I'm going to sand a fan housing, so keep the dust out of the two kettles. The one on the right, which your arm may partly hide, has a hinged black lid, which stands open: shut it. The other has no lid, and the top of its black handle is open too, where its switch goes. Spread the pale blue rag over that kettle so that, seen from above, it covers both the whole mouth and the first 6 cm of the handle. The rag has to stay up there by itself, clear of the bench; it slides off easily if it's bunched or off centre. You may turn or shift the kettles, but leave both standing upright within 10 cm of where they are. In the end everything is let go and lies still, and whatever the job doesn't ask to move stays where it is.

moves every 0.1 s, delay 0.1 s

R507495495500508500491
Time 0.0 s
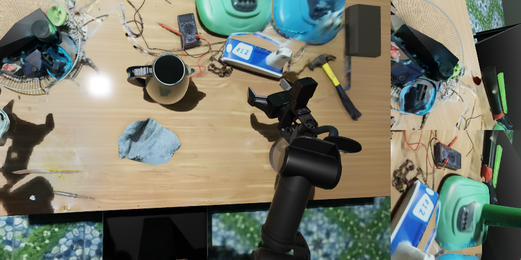C581 R576667292478559578597502526107e564631168 L385669291529561574593501463107e404625173

R515490490500516500491
R517488487500519500484
R517488486500519500489e487500488
R516488487501519500484e493499488
R518488485500518499489
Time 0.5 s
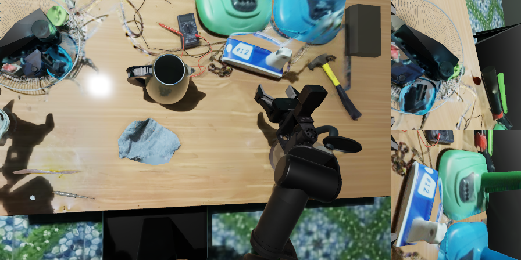C581 R585662287505559581600502493087e557632165 L385669291529561574593501463107e404625173

R516488486500518500484
R518488486500519499489
R518489486500519499485
R517489486500518500489
R518489486500518500484
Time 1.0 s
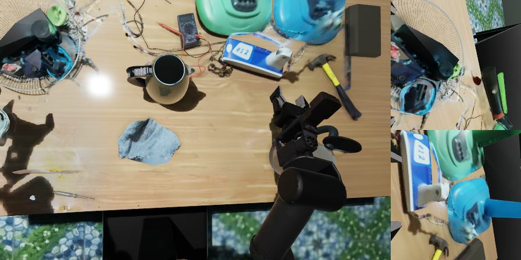C581 R594656280532559574591501459064e556631162 L385669291529561574593501463107e404625173

R518488486500519499489
R517488486500519499485
R517488487501518500489
R518488488501518500484
R518488487500519499489
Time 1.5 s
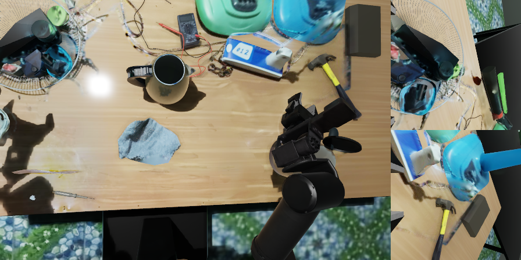C581 R604650272557559558571500430042e556631162 L385669291529561574593501463107e404625173

R517488488500519499485
R515488489501518500489e505501509
R515488489501518500484e505501510
R516488488500518499489
R513489491501516500485
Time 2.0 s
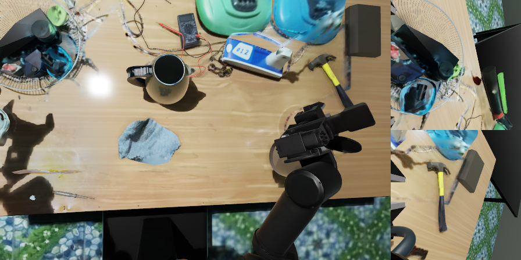C581 R613644265574558534543499409020e557632167 L385669291529561574593501463107e404625173

R511491492501514500490e505501512
R511493493500512500494e509500509
R506496498500506500500
R504496499501504500490
R504496496500506500490
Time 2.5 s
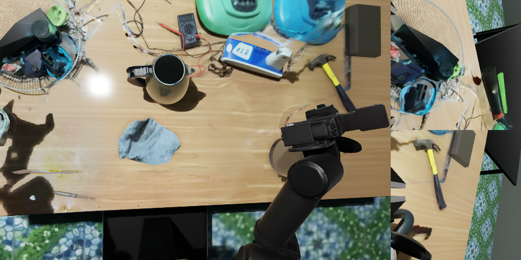C581 R617641262579558521526500403003e558632172 L385669291529561574593501463107e404625173

R505496496500506500500e509499504
R505496497501506500500e511499502
R505497497500505499500
R504497497500505500500
R503497498500504500500
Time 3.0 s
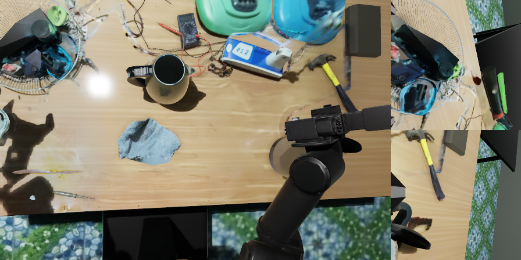C581 R620639260581557513515500401000e560632174 L385669291529561574593501463107e404625173

R502499499
hold
hold
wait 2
R513506495
R526512491
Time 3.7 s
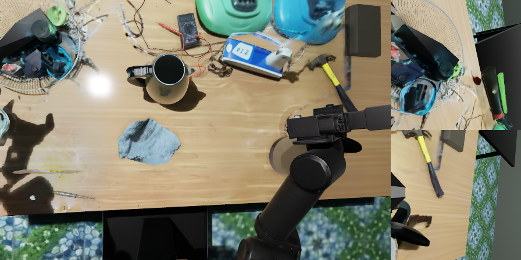C581 R622639259581557512514501401000e559632174 L385669291529561574593501463107e404625173

R524510490
R522510488
R525512487
R519509479e515496478
R508505476e511495473
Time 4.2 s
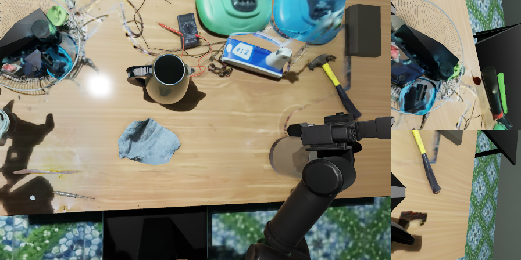C581 R634645253581558511513501401000e563631168 L385669291529561574593501463107e404625173

R498501475
R491499475
R488499475
R489500476e501492470
R489502476e504490468
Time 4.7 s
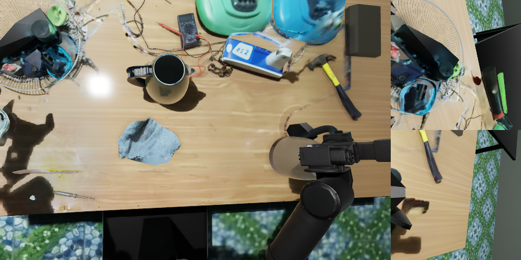C581 R631645241581558511513501401000e563629155 L385669291529561574593501463107e404625173

R489504477
R489509478
R490511480
R494507488e510489481
R496508491e516489483
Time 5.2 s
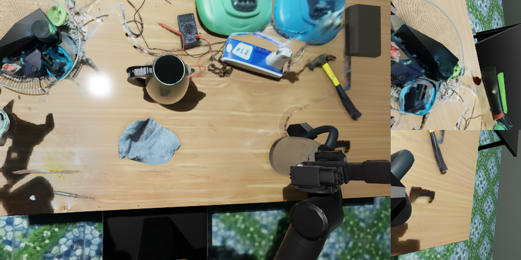C581 R627648231581558511512501401000e562624143 L385669291529561574593501463107e404625173

R497510491
R495512490
R497508494e509493491
R498507496e514492492
R499507497
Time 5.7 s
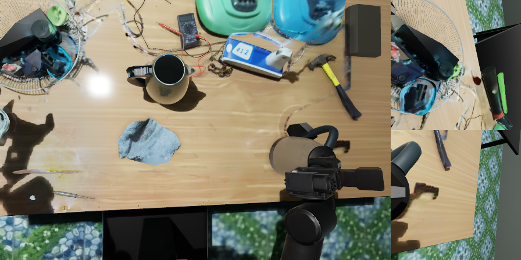C581 R626651228582557511513501401000e566620137 L385669291529561574593501463107e404625173

R498508496
R499507496
R499507496e509494495
R498507496e511494495
R499505498
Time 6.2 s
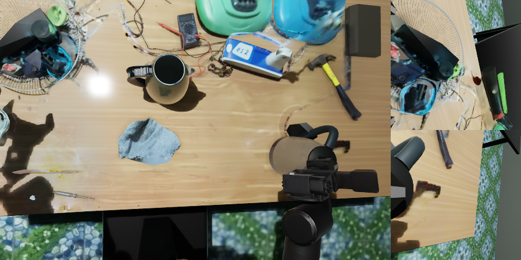C581 R626654226581557511513500401000e569619135 L385669291529561574593501463107e404625173

R498503499
hold
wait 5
R498497500500500500514 L515498500500506500495
R496495500500500500508 L530496499499511500495
R495495500500500500505 L533495499499512501500
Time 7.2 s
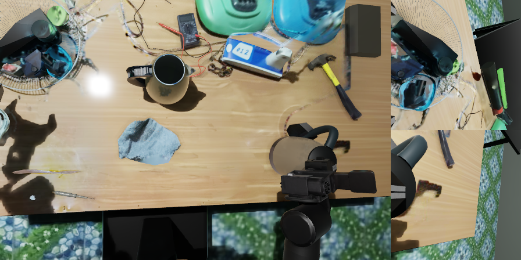C581 R625654225581557511513500401008e570618134 L391668291534561571590501456104e403625174

R495495499 L533496499500512501493
R494494499e505497498 L535496499500514501494
R495495499500500500505e506497498 L532497499499513501500
R495495500500500500510 L532495500499512501494
R494495499500500500509 L535494500500513501495
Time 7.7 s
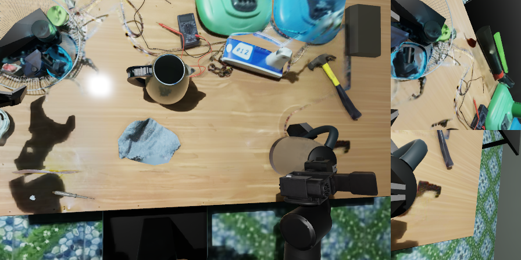C581 R623651225581557511513500401011e571617133 L408666291548562561578501437096e401624175

R495495500500500500505 L532495499500512501500
R495495499499500500507 L532495499500512501493
R494494499500500501506 L535494500500513501494
R495494499 L532495500500512501500
R495495499500500500507 L532495500499513501494
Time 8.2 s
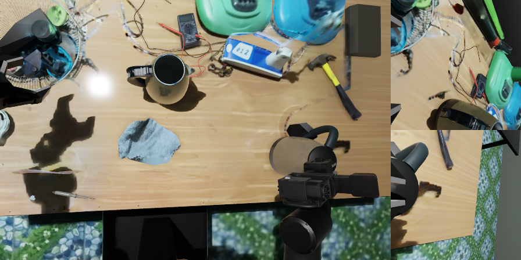C581 R620648225581557511513501401020e571617133 L425663291560563549562501422087e400623180

R495495499500500500506 L535495499499514500494
R495495499 L532494500500512500500
R495495498499500500507 L532495500500512501494
R494495499499500500506 L534495500500513501495
R494495500 L532495500500512501500
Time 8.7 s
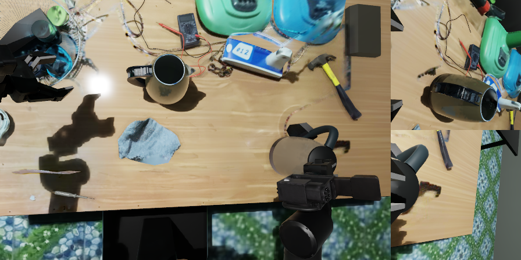C581 R617645224581557511514500401030e570616132 L442661291569564533543501410078e400622187

R494495499500500500507 L531495500500512501493
R495494499501501500506 L532495499500513501494
R496495499 L530495500500511501500
R498497500 L519497500500507500500
R498497500500500500506 L516498500499506500494
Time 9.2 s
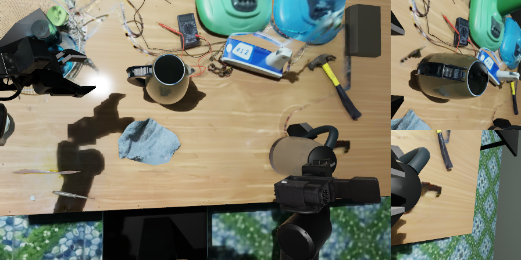C581 R615643224581557511513500401036e566617132 L456659291573565520525501403072e402621195

R498496499500500500506 L516499500499506500494
R499496499500500500505 L517497500500506500500
R500497499 L513498500500504500500
R500498499 L511498500500503500500
R499498499 L509499500500503500500
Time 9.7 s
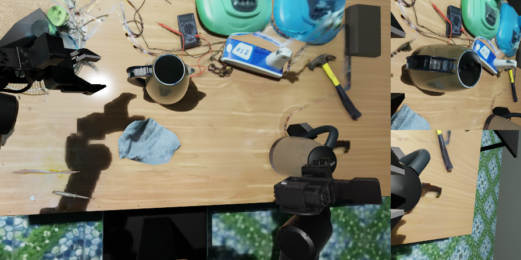C581 R614642224581557512514500401042e565618132 L462658290575565513517500401067e404621200

L508499500500503500500
R500498500 L508499500500503500500
R500498500 L508499499500503500500
L507499499500503500500
L504499500
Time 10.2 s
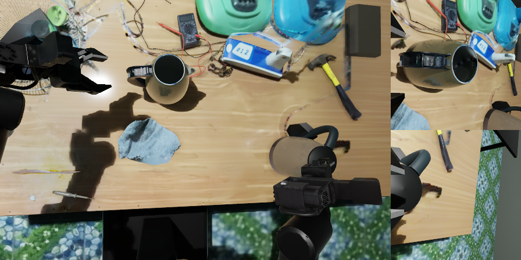C581 R613641224581557512514500401042e564618133 L466657290575566509512500401067e405621202

hold
hold
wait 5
L509509504500501500495
L517518507500501500495
L521520507500501500493
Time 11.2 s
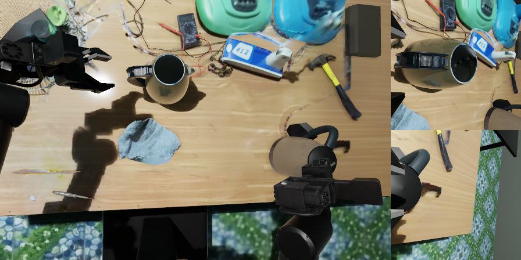C581 R614641224581557511514500401042e563618133 L469661292575566508510500401063e408621204

L517517506500501500495
L511510504
L508508503500500500495
L508508503
L509508502
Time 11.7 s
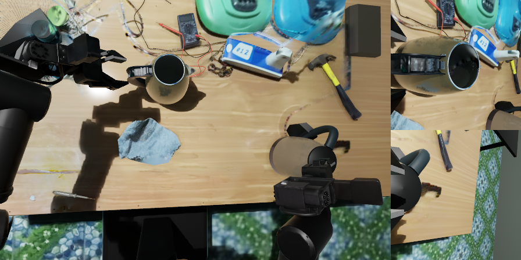C581 R614641224581557511514500401042e563618133 L476667294575566507509500400056e413622207

L506505501
L504504501
L504504501
L506505501
L506505501
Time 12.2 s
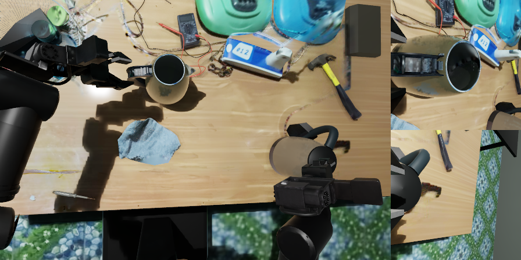C581 R614641224581557511514500401042e563618133 L479670294575566507509500400055e415622208

L505504501
L502502501500500500460
L500500500500500500460
L500500500500500500468
L500500500500500500483
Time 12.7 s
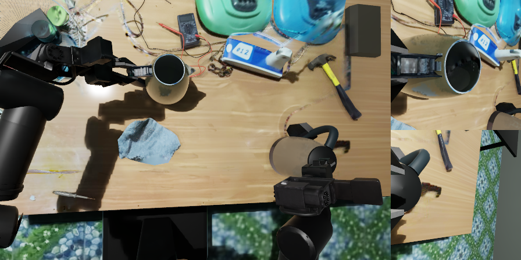C581 R614641224581557511514500401042e563618133 L480671295575566507509500400029e416623207

L500500500500500500483
L500500500500500500483
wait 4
L500500493500493500490
L500499486500485500490
L500499482500482500490
L500499482500482500490
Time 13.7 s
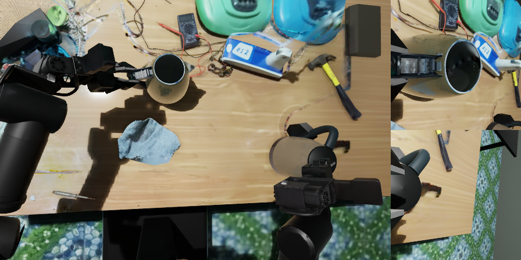C581 R614641224581557511514500401042e563618133 L480671291572566520526500404029e417626199

L502499482500482499490
L504499482500482499490
L506499482500482499490
L507499482500482499490e513506467
L508500483500482499490e513504470
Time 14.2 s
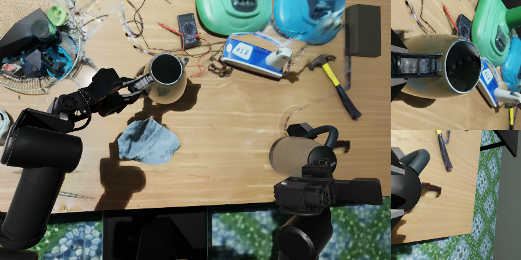C581 R614641224581557511514500401042e563618133 L482671283561566544558501418029e423632180

L509499483500483499490
L511499483499483499490
L512499485499483499490
L513499486500482499490e523500476
L513500487500482499490e521498478
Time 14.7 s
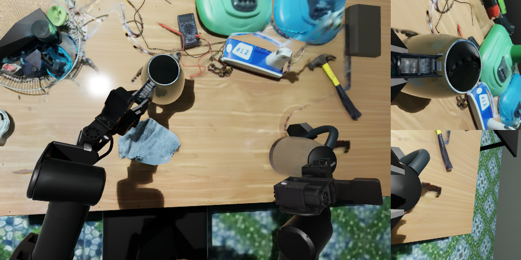C581 R614641224581557511514500401042e563618133 L486671276543566562582501442029e435633166

L513499488500483499490
L515499489499483499490
L510500492499490499490
L508499495500492499490
L509499496500489499490e498500500
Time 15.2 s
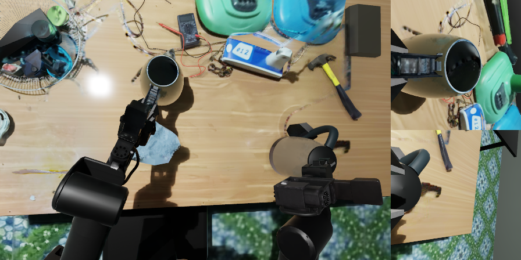C581 R614641224581557511514500401042e563618133 L491670272526566571594500465029e444632160

L510499495500490500490
L506500497500495500490
L506500498500495499490
L506500498500493500490e498501504
L507499498500492500490
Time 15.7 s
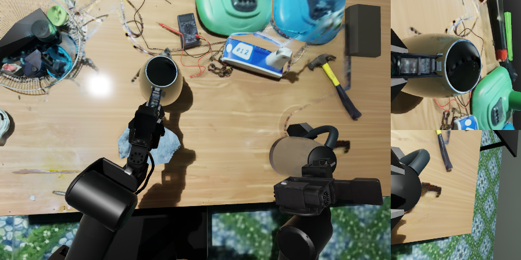C581 R614641224581557511514500401042e563618133 L494670270515566573598500480029e444632160

L507499498501492500490
L505500499501495500490
L503500501e495501506
Le495501505
hold
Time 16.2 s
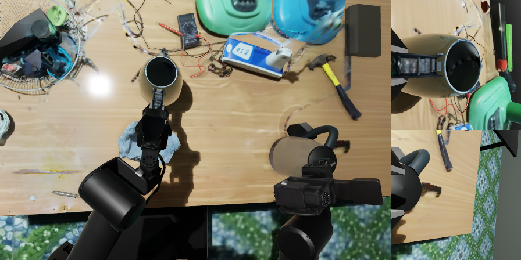C581 R614641224581557511514500401042e563618133 L496670270510566575599500487029e444632161

hold
hold
hold
hold
L500499500500500500520
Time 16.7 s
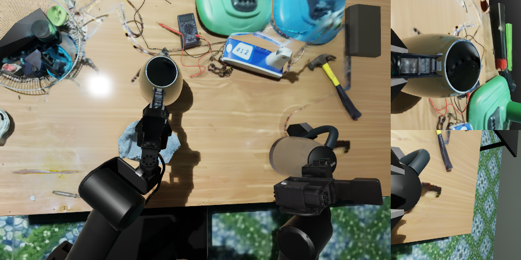C581 R614641224581557511514500401042e563618133 L496670270510566575599500487029e443632162

L500499500500500500520
L500500500500499500516
hold
hold
hold
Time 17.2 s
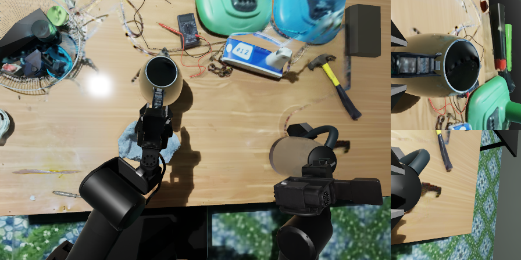C581 R614641224581557511514500401042e563618133 L496670270510565575599500487048e442632161

hold
L497491491500501500506
L495481482500502500506
L492483478500506502506
L491488478501509503500e460499501
L487493480501512504500e449498507
L484494483502515506500
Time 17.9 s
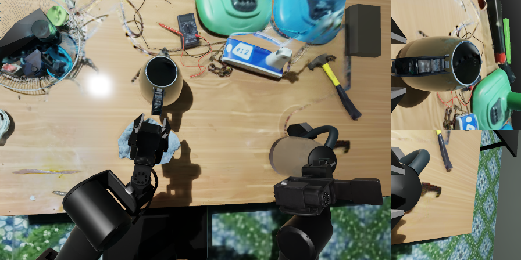C581 R614641224581557511514500401042e563618133 L492664260516566573597504475055e430630159

L484497482502516506500
L484500481502517505500
L484505477502518506500
L485509474502517506500
L487515471501516506500
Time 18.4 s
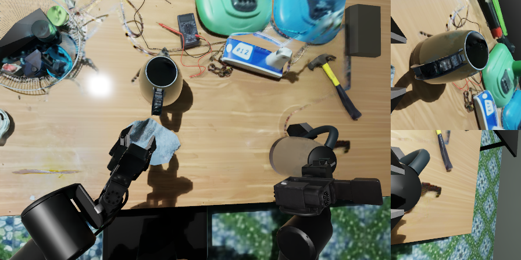C581 R614641224581557511514500401042e563618133 L485665249532566568584514447055e406624161

L489518469501516506500
L493514476500511504500
L494517476500510504494
L495519474501511503494
L493522472500511504495
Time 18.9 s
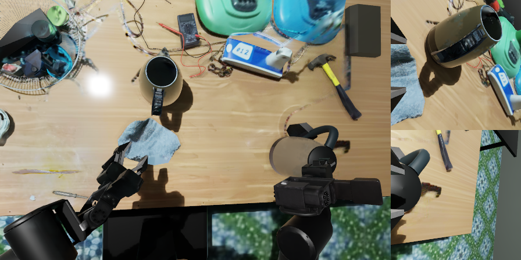C581 R614641224581557511514500401042e563618133 L481672236542567562569521431051e390614162

L495514482499507503500
L497511485500505502500
L497511486501506502500
L496513484499506502500
L497509488500504502500
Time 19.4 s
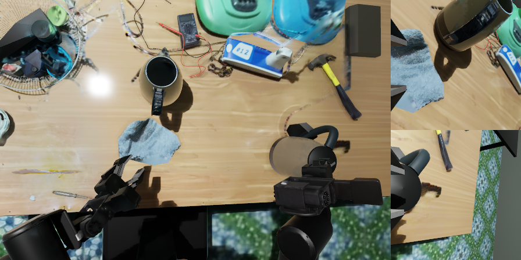C581 R614641224581557511514500401042e563618133 L480679228546569557560524423049e385609162

L498507491500503502500
L499506492500503501500
L498505494500503501500
L498505493500503501500
L498505494
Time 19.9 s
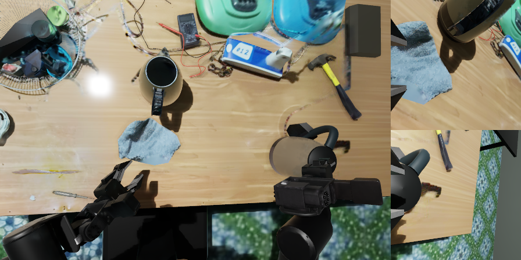C581 R614641224581557511514500401042e563618133 L479681224547569555555526421049e383608162

L498505494500502501500
L498503496
L499501498
hold
hold
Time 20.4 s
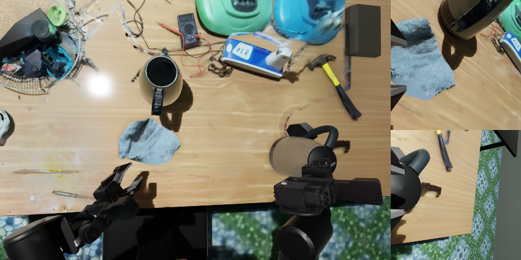C581 R614641224581557511514500401042e563618133 L479683223547570554554526420049e384609163

L513507504504502500500
L526513508508503501500
L527511506506502500500
L526511506506502500500
L529513508509502501500
L526511506507502500500
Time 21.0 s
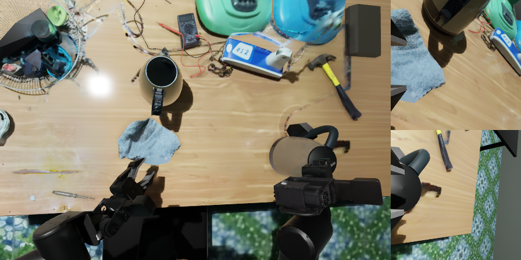C581 R614641224581557511514500401042e563618133 L491689227548562562549539422049e393617164

L526511506507502500500
L525512509508502501500
L526511506506502501500
L514506504504501501500
L512504503503501500500
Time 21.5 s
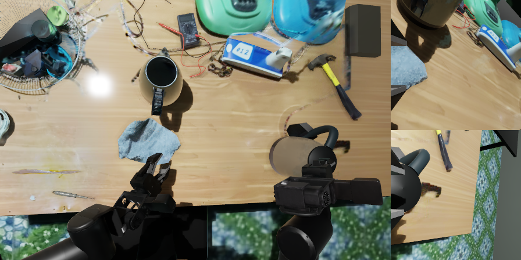C581 R614641224581557511514500401042e563618133 L503694230550556566546548425049e404624166

L512505504504501500500
L513504504504501500500
L511504503503501500500
L509503503
L507503503502501500500
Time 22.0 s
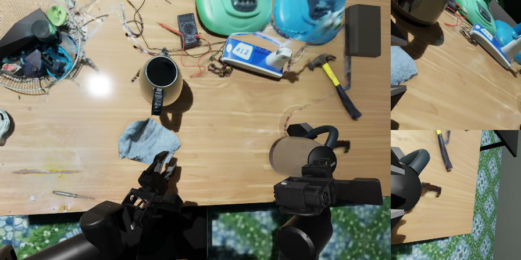C581 R614641224581557511514500401042e563618133 L507696231551553568544552427049e409627167

L507502503
L507502503502500500500e509503497
L508502503503500500500e509503497
L504502501
hold
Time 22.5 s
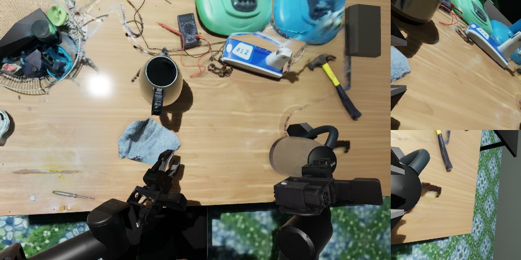C581 R614641224581557511514500401042e563618133 L510698232551551569543554428049e412629168

hold
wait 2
L503507504
L505514506
L503512504
L502510503
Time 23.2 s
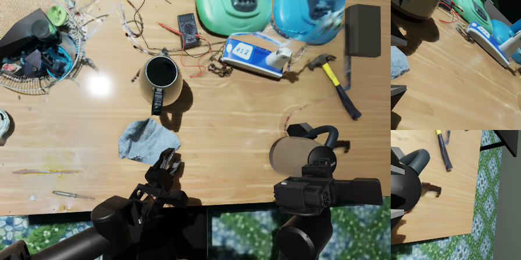C581 R614641224581557511514500401042e563618133 L512701234551550570544555429049e415630169

L502511503
L501510503
L501508501
L501508500
L501508500
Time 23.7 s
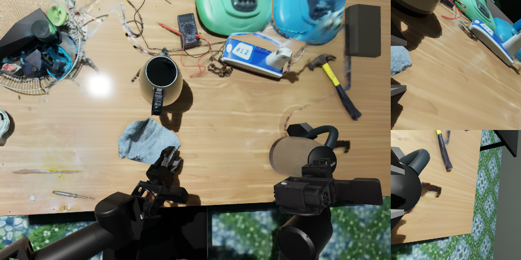C581 R614641224581557511514500401042e563618133 L512706235551550570544555429049e417630170

L500505501
L500503500500500500481
L500502500500500500481
L500503500499500500473
L500503500500500500482
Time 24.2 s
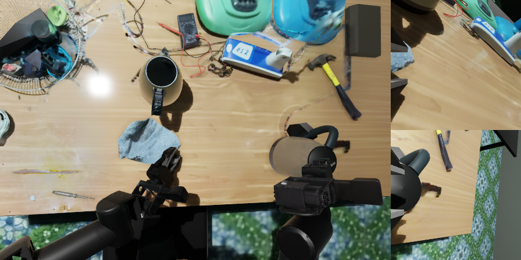C581 R614641224581557511514500401042e563618133 L512708235551551570543555428027e419631170

L500503500500500500474
L500503500500500500482
L501501500500500499490
L500500500500500500491
L500500500500500500491
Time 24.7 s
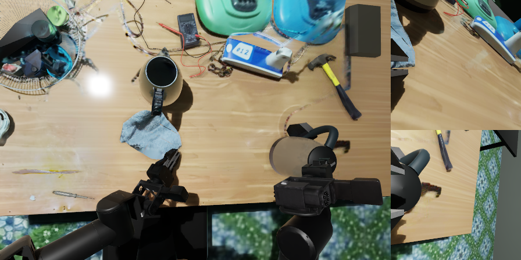C581 R614641224581557511514500401042e563618133 L512708235551550570544555429010e418631171

L500500500500500500491
hold
hold
L493478503500506501491
L487456506501511503491
L481445510503512503491
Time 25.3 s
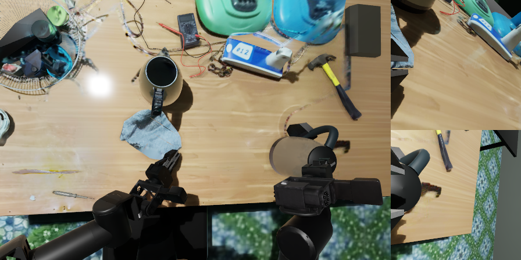C581 R614641224581557511514500401042e563618133 L510701236555552565536556425010e411628172

L482445508503513502491
L478447508503513503491
L475449508503513503491
L472450508503513503491
L469451510504512503491e460462508
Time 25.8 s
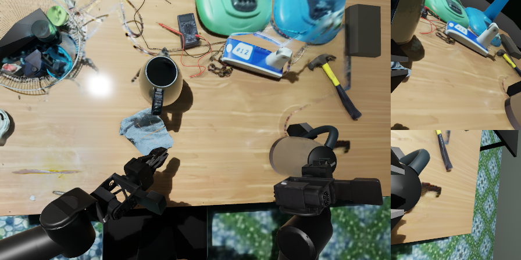C581 R614641224581557511514500401042e563618133 L498675238567554552514559421010e389613178

L467453511504512503491e462457507
L466456511503512503491
L467459518503511503491
L470461524504511503491
L473466532504511503491
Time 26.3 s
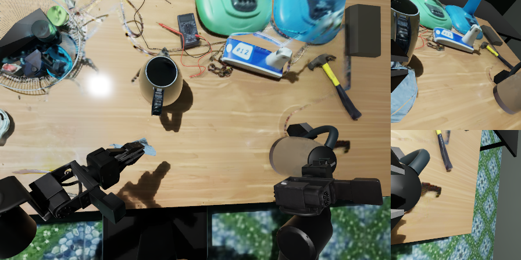C581 R614641224581557511514500401042e563618133 L482653243574555538493562422010e373593184

L475469538503510503491
L480476541503507503491
L485481539504505503491
L488484536503505502491
L493489523502503500491
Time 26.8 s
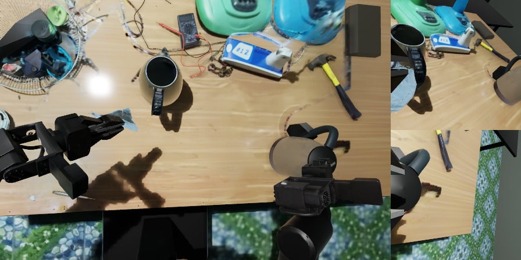C581 R614641224581557511514500401042e563618133 L473643260577558527479563426010e370586190

L493490524502502500491
L493489528501505501491
L491485537502505501491
L494489526502502501491
L495490526502502501491
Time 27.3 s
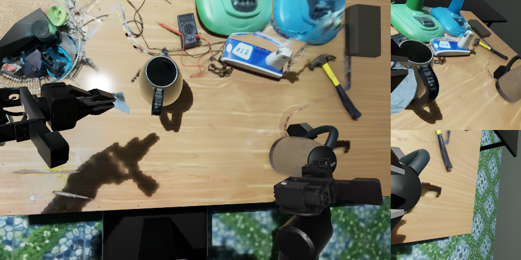C581 R614641224581557511514500401042e563618133 L469638273577559524473565429010e374590197

L496490530501505501491e516517518
L496488538502505500491e520518523
L499490540502503500491
L501491540501503501491
L503493536501504501491
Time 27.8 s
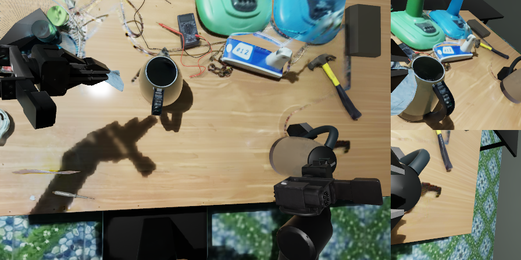C581 R614641224581557511514500401042e563618133 L468634289578560517465564432010e383596208

L506495536502503500491
L509497537501503501491
L510498535501503501491
L516499532501503500491
L520502529500503501491
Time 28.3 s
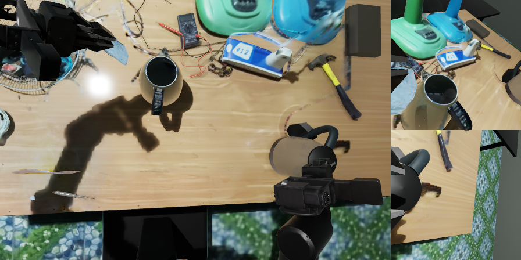C581 R614641224581557511514500401042e563618133 L472634306578561513460565435010e397598224

L518502522
L522501517
L528504514501501500491
L524502509
L523502503
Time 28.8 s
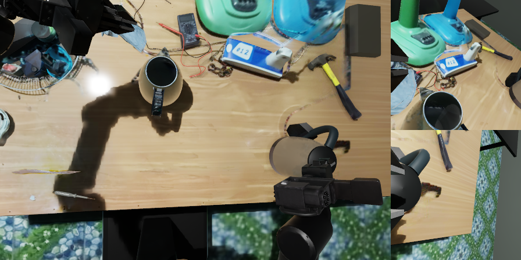C581 R614641224581557511514500401042e563618133 L485635314578561511458565437010e411597234

L526503500
L529502496
L523503496
L517503496e511507499
L515502495e510507499
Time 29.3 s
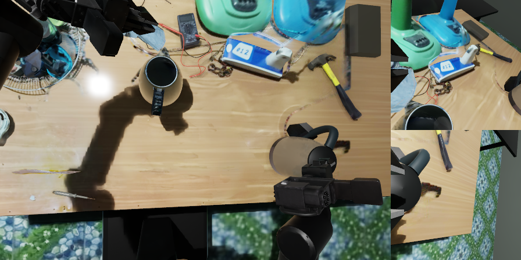C581 R614641224581557511514500401042e563618133 L496637314578562512457565437010e416598236

L512500497
L509500498
L508500499
L508501499
L508501498
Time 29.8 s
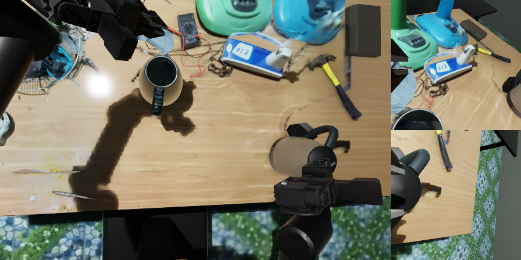C581 R614641224581557511514500401042e563618133 L500637313578561512458565437010e419600235

L508501498
L506501498
L503501499
hold
hold
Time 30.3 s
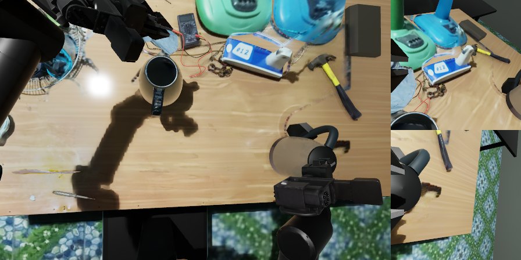C581 R614641224581557511514500401042e563618133 L503637313578561512458565437010e418601234

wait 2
L499507486
L496514473
L493519467
L494517468
L495516468
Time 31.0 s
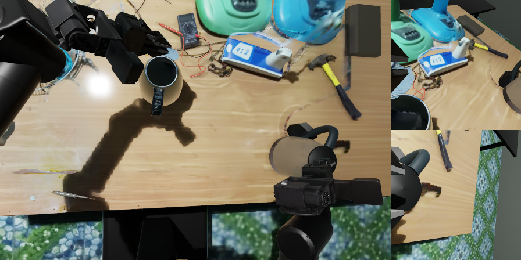C581 R614641224581557511514500401042e563618133 L502643301578561512458565437010e412606227

L494516468
L493516468
L494515468
L494514469
L494514469
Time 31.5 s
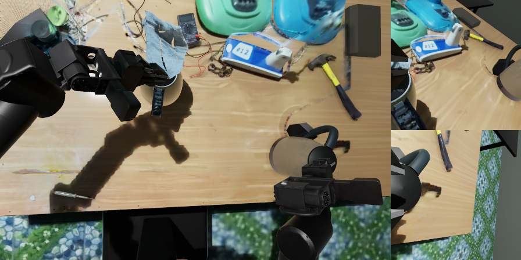C581 R614641224581557511514500401042e563618133 L500651285578561511458566437009e403611215

L494514471
L495513471
L495513473
L495512475e492505481
L496508484e496505487
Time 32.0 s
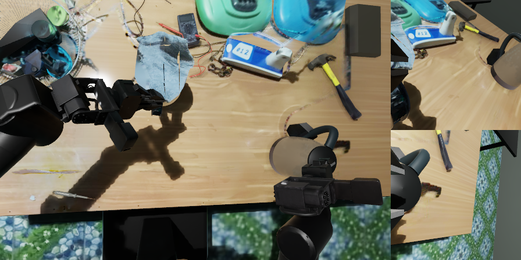C581 R614641224581557511514500401042e563618133 L498657271578561511458566437009e397613206

L497506488
L496506488
L496507487
L496505492
L497504494
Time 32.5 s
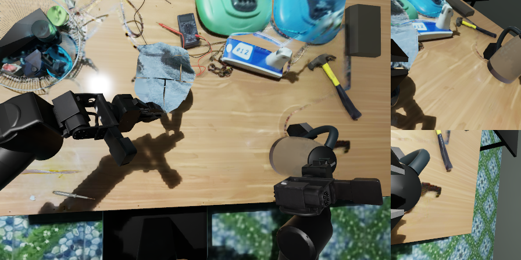C581 R614641224581557511514500401042e563618133 L498660265578561511458566437009e395614201

L497504494
L497505493
L497505493
L497505493
L497505494
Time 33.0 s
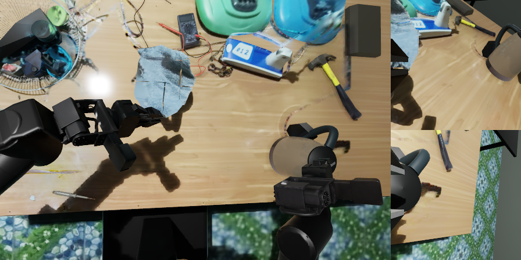C581 R614641224581557511514500401042e563618133 L497661262579561512458566437009e394614199

L497503497
L498502499
L498502500
L498502500
L499501500
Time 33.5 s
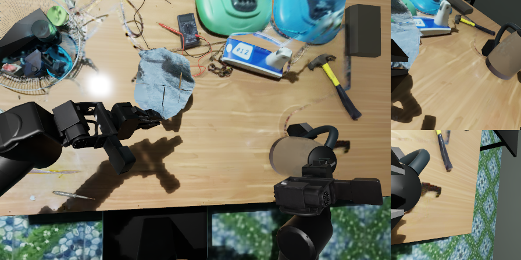C581 R614641224581557511514500401042e563618133 L497662261578561512458565437009e393614197

L499501500
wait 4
L499500499500496501492
L499500498500491501492
L500499497500488499492
L501498496500488499492
L500498497500494499492
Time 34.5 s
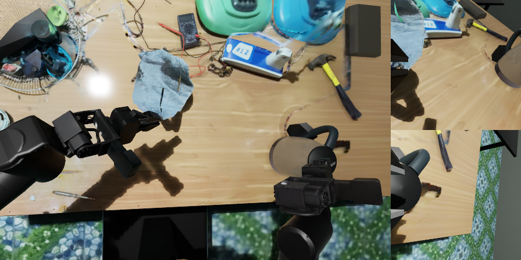C581 R614641224581557511514500401042e563618133 L496663260575562523468565431009e392615193

L500498499
L500498502
L501498502
L501498502
L501498502
L500498502
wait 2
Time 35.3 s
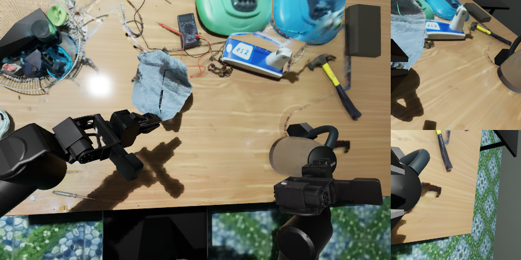C581 R614641224581557511514500401042e563618133 L496662260575562524469565431009e391615191

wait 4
L501500502
L501500505
L501500504
hold
hold
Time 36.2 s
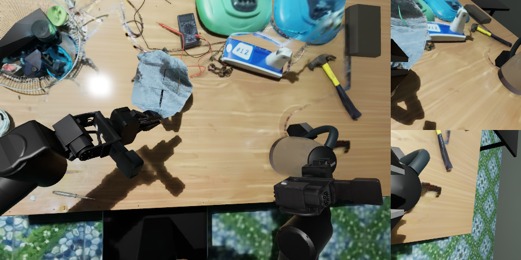C581 R614641224581557511514500401042e563618133 L496662262575561524469565431009e392615192

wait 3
L500501500500500501522
L500501500500500501522
L500500499500500500517
L500500499500500500505
hold
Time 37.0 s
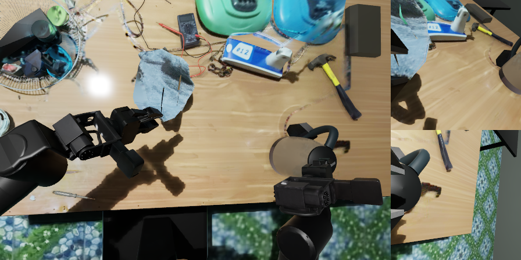C581 R614641224581557511514500401042e563618133 L496662262575562524469565431029e392615192

hold
hold
L498494491
L495488482
L488482481500500500505
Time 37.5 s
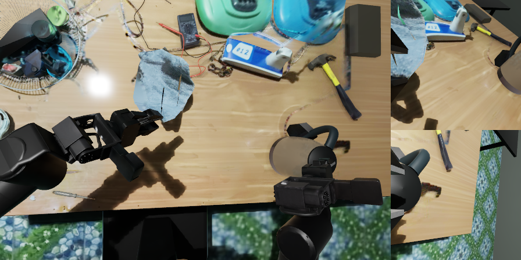C581 R614641224581557511514500401042e563618133 L496660258575562524469565431030e389613190

L482479484500500500505
L475475488500500500512
L470472490500500500509
L481483496501500500506
L494494499
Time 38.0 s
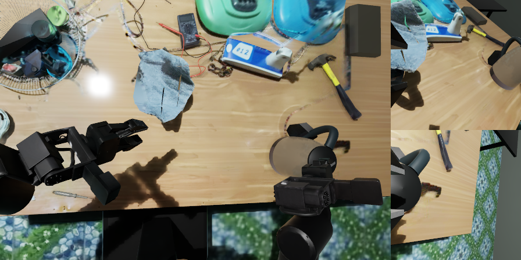C581 R614641224581557511514500401042e563618133 L485648252575562524469565431042e379604185

hold
hold
hold
hold
hold
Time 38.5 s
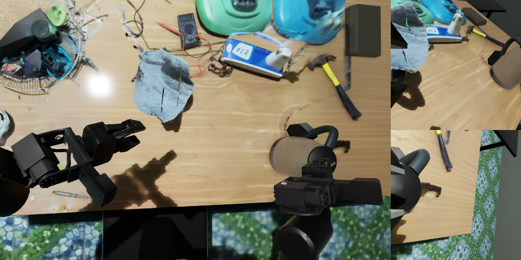C581 R614641224581557511514500401042e563618133 L485648251575562524469565431042e378602184

hold
hold
hold
hold
hold
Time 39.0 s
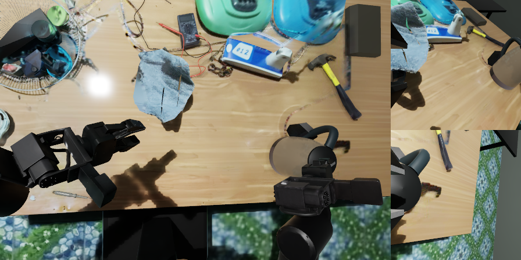C581 R614641224581557511514500401042e563618133 L485648252575561524469565431042e378602184

hold
hold
hold
hold
hold
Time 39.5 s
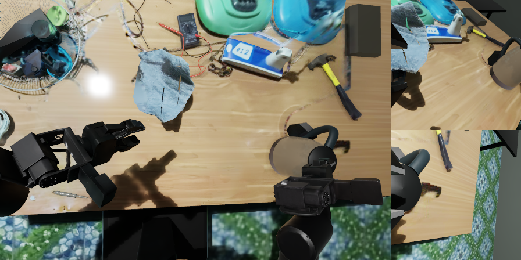C581 R614641224581557511514500401042e563618133 L485648252575561524469565431042e378602184

done
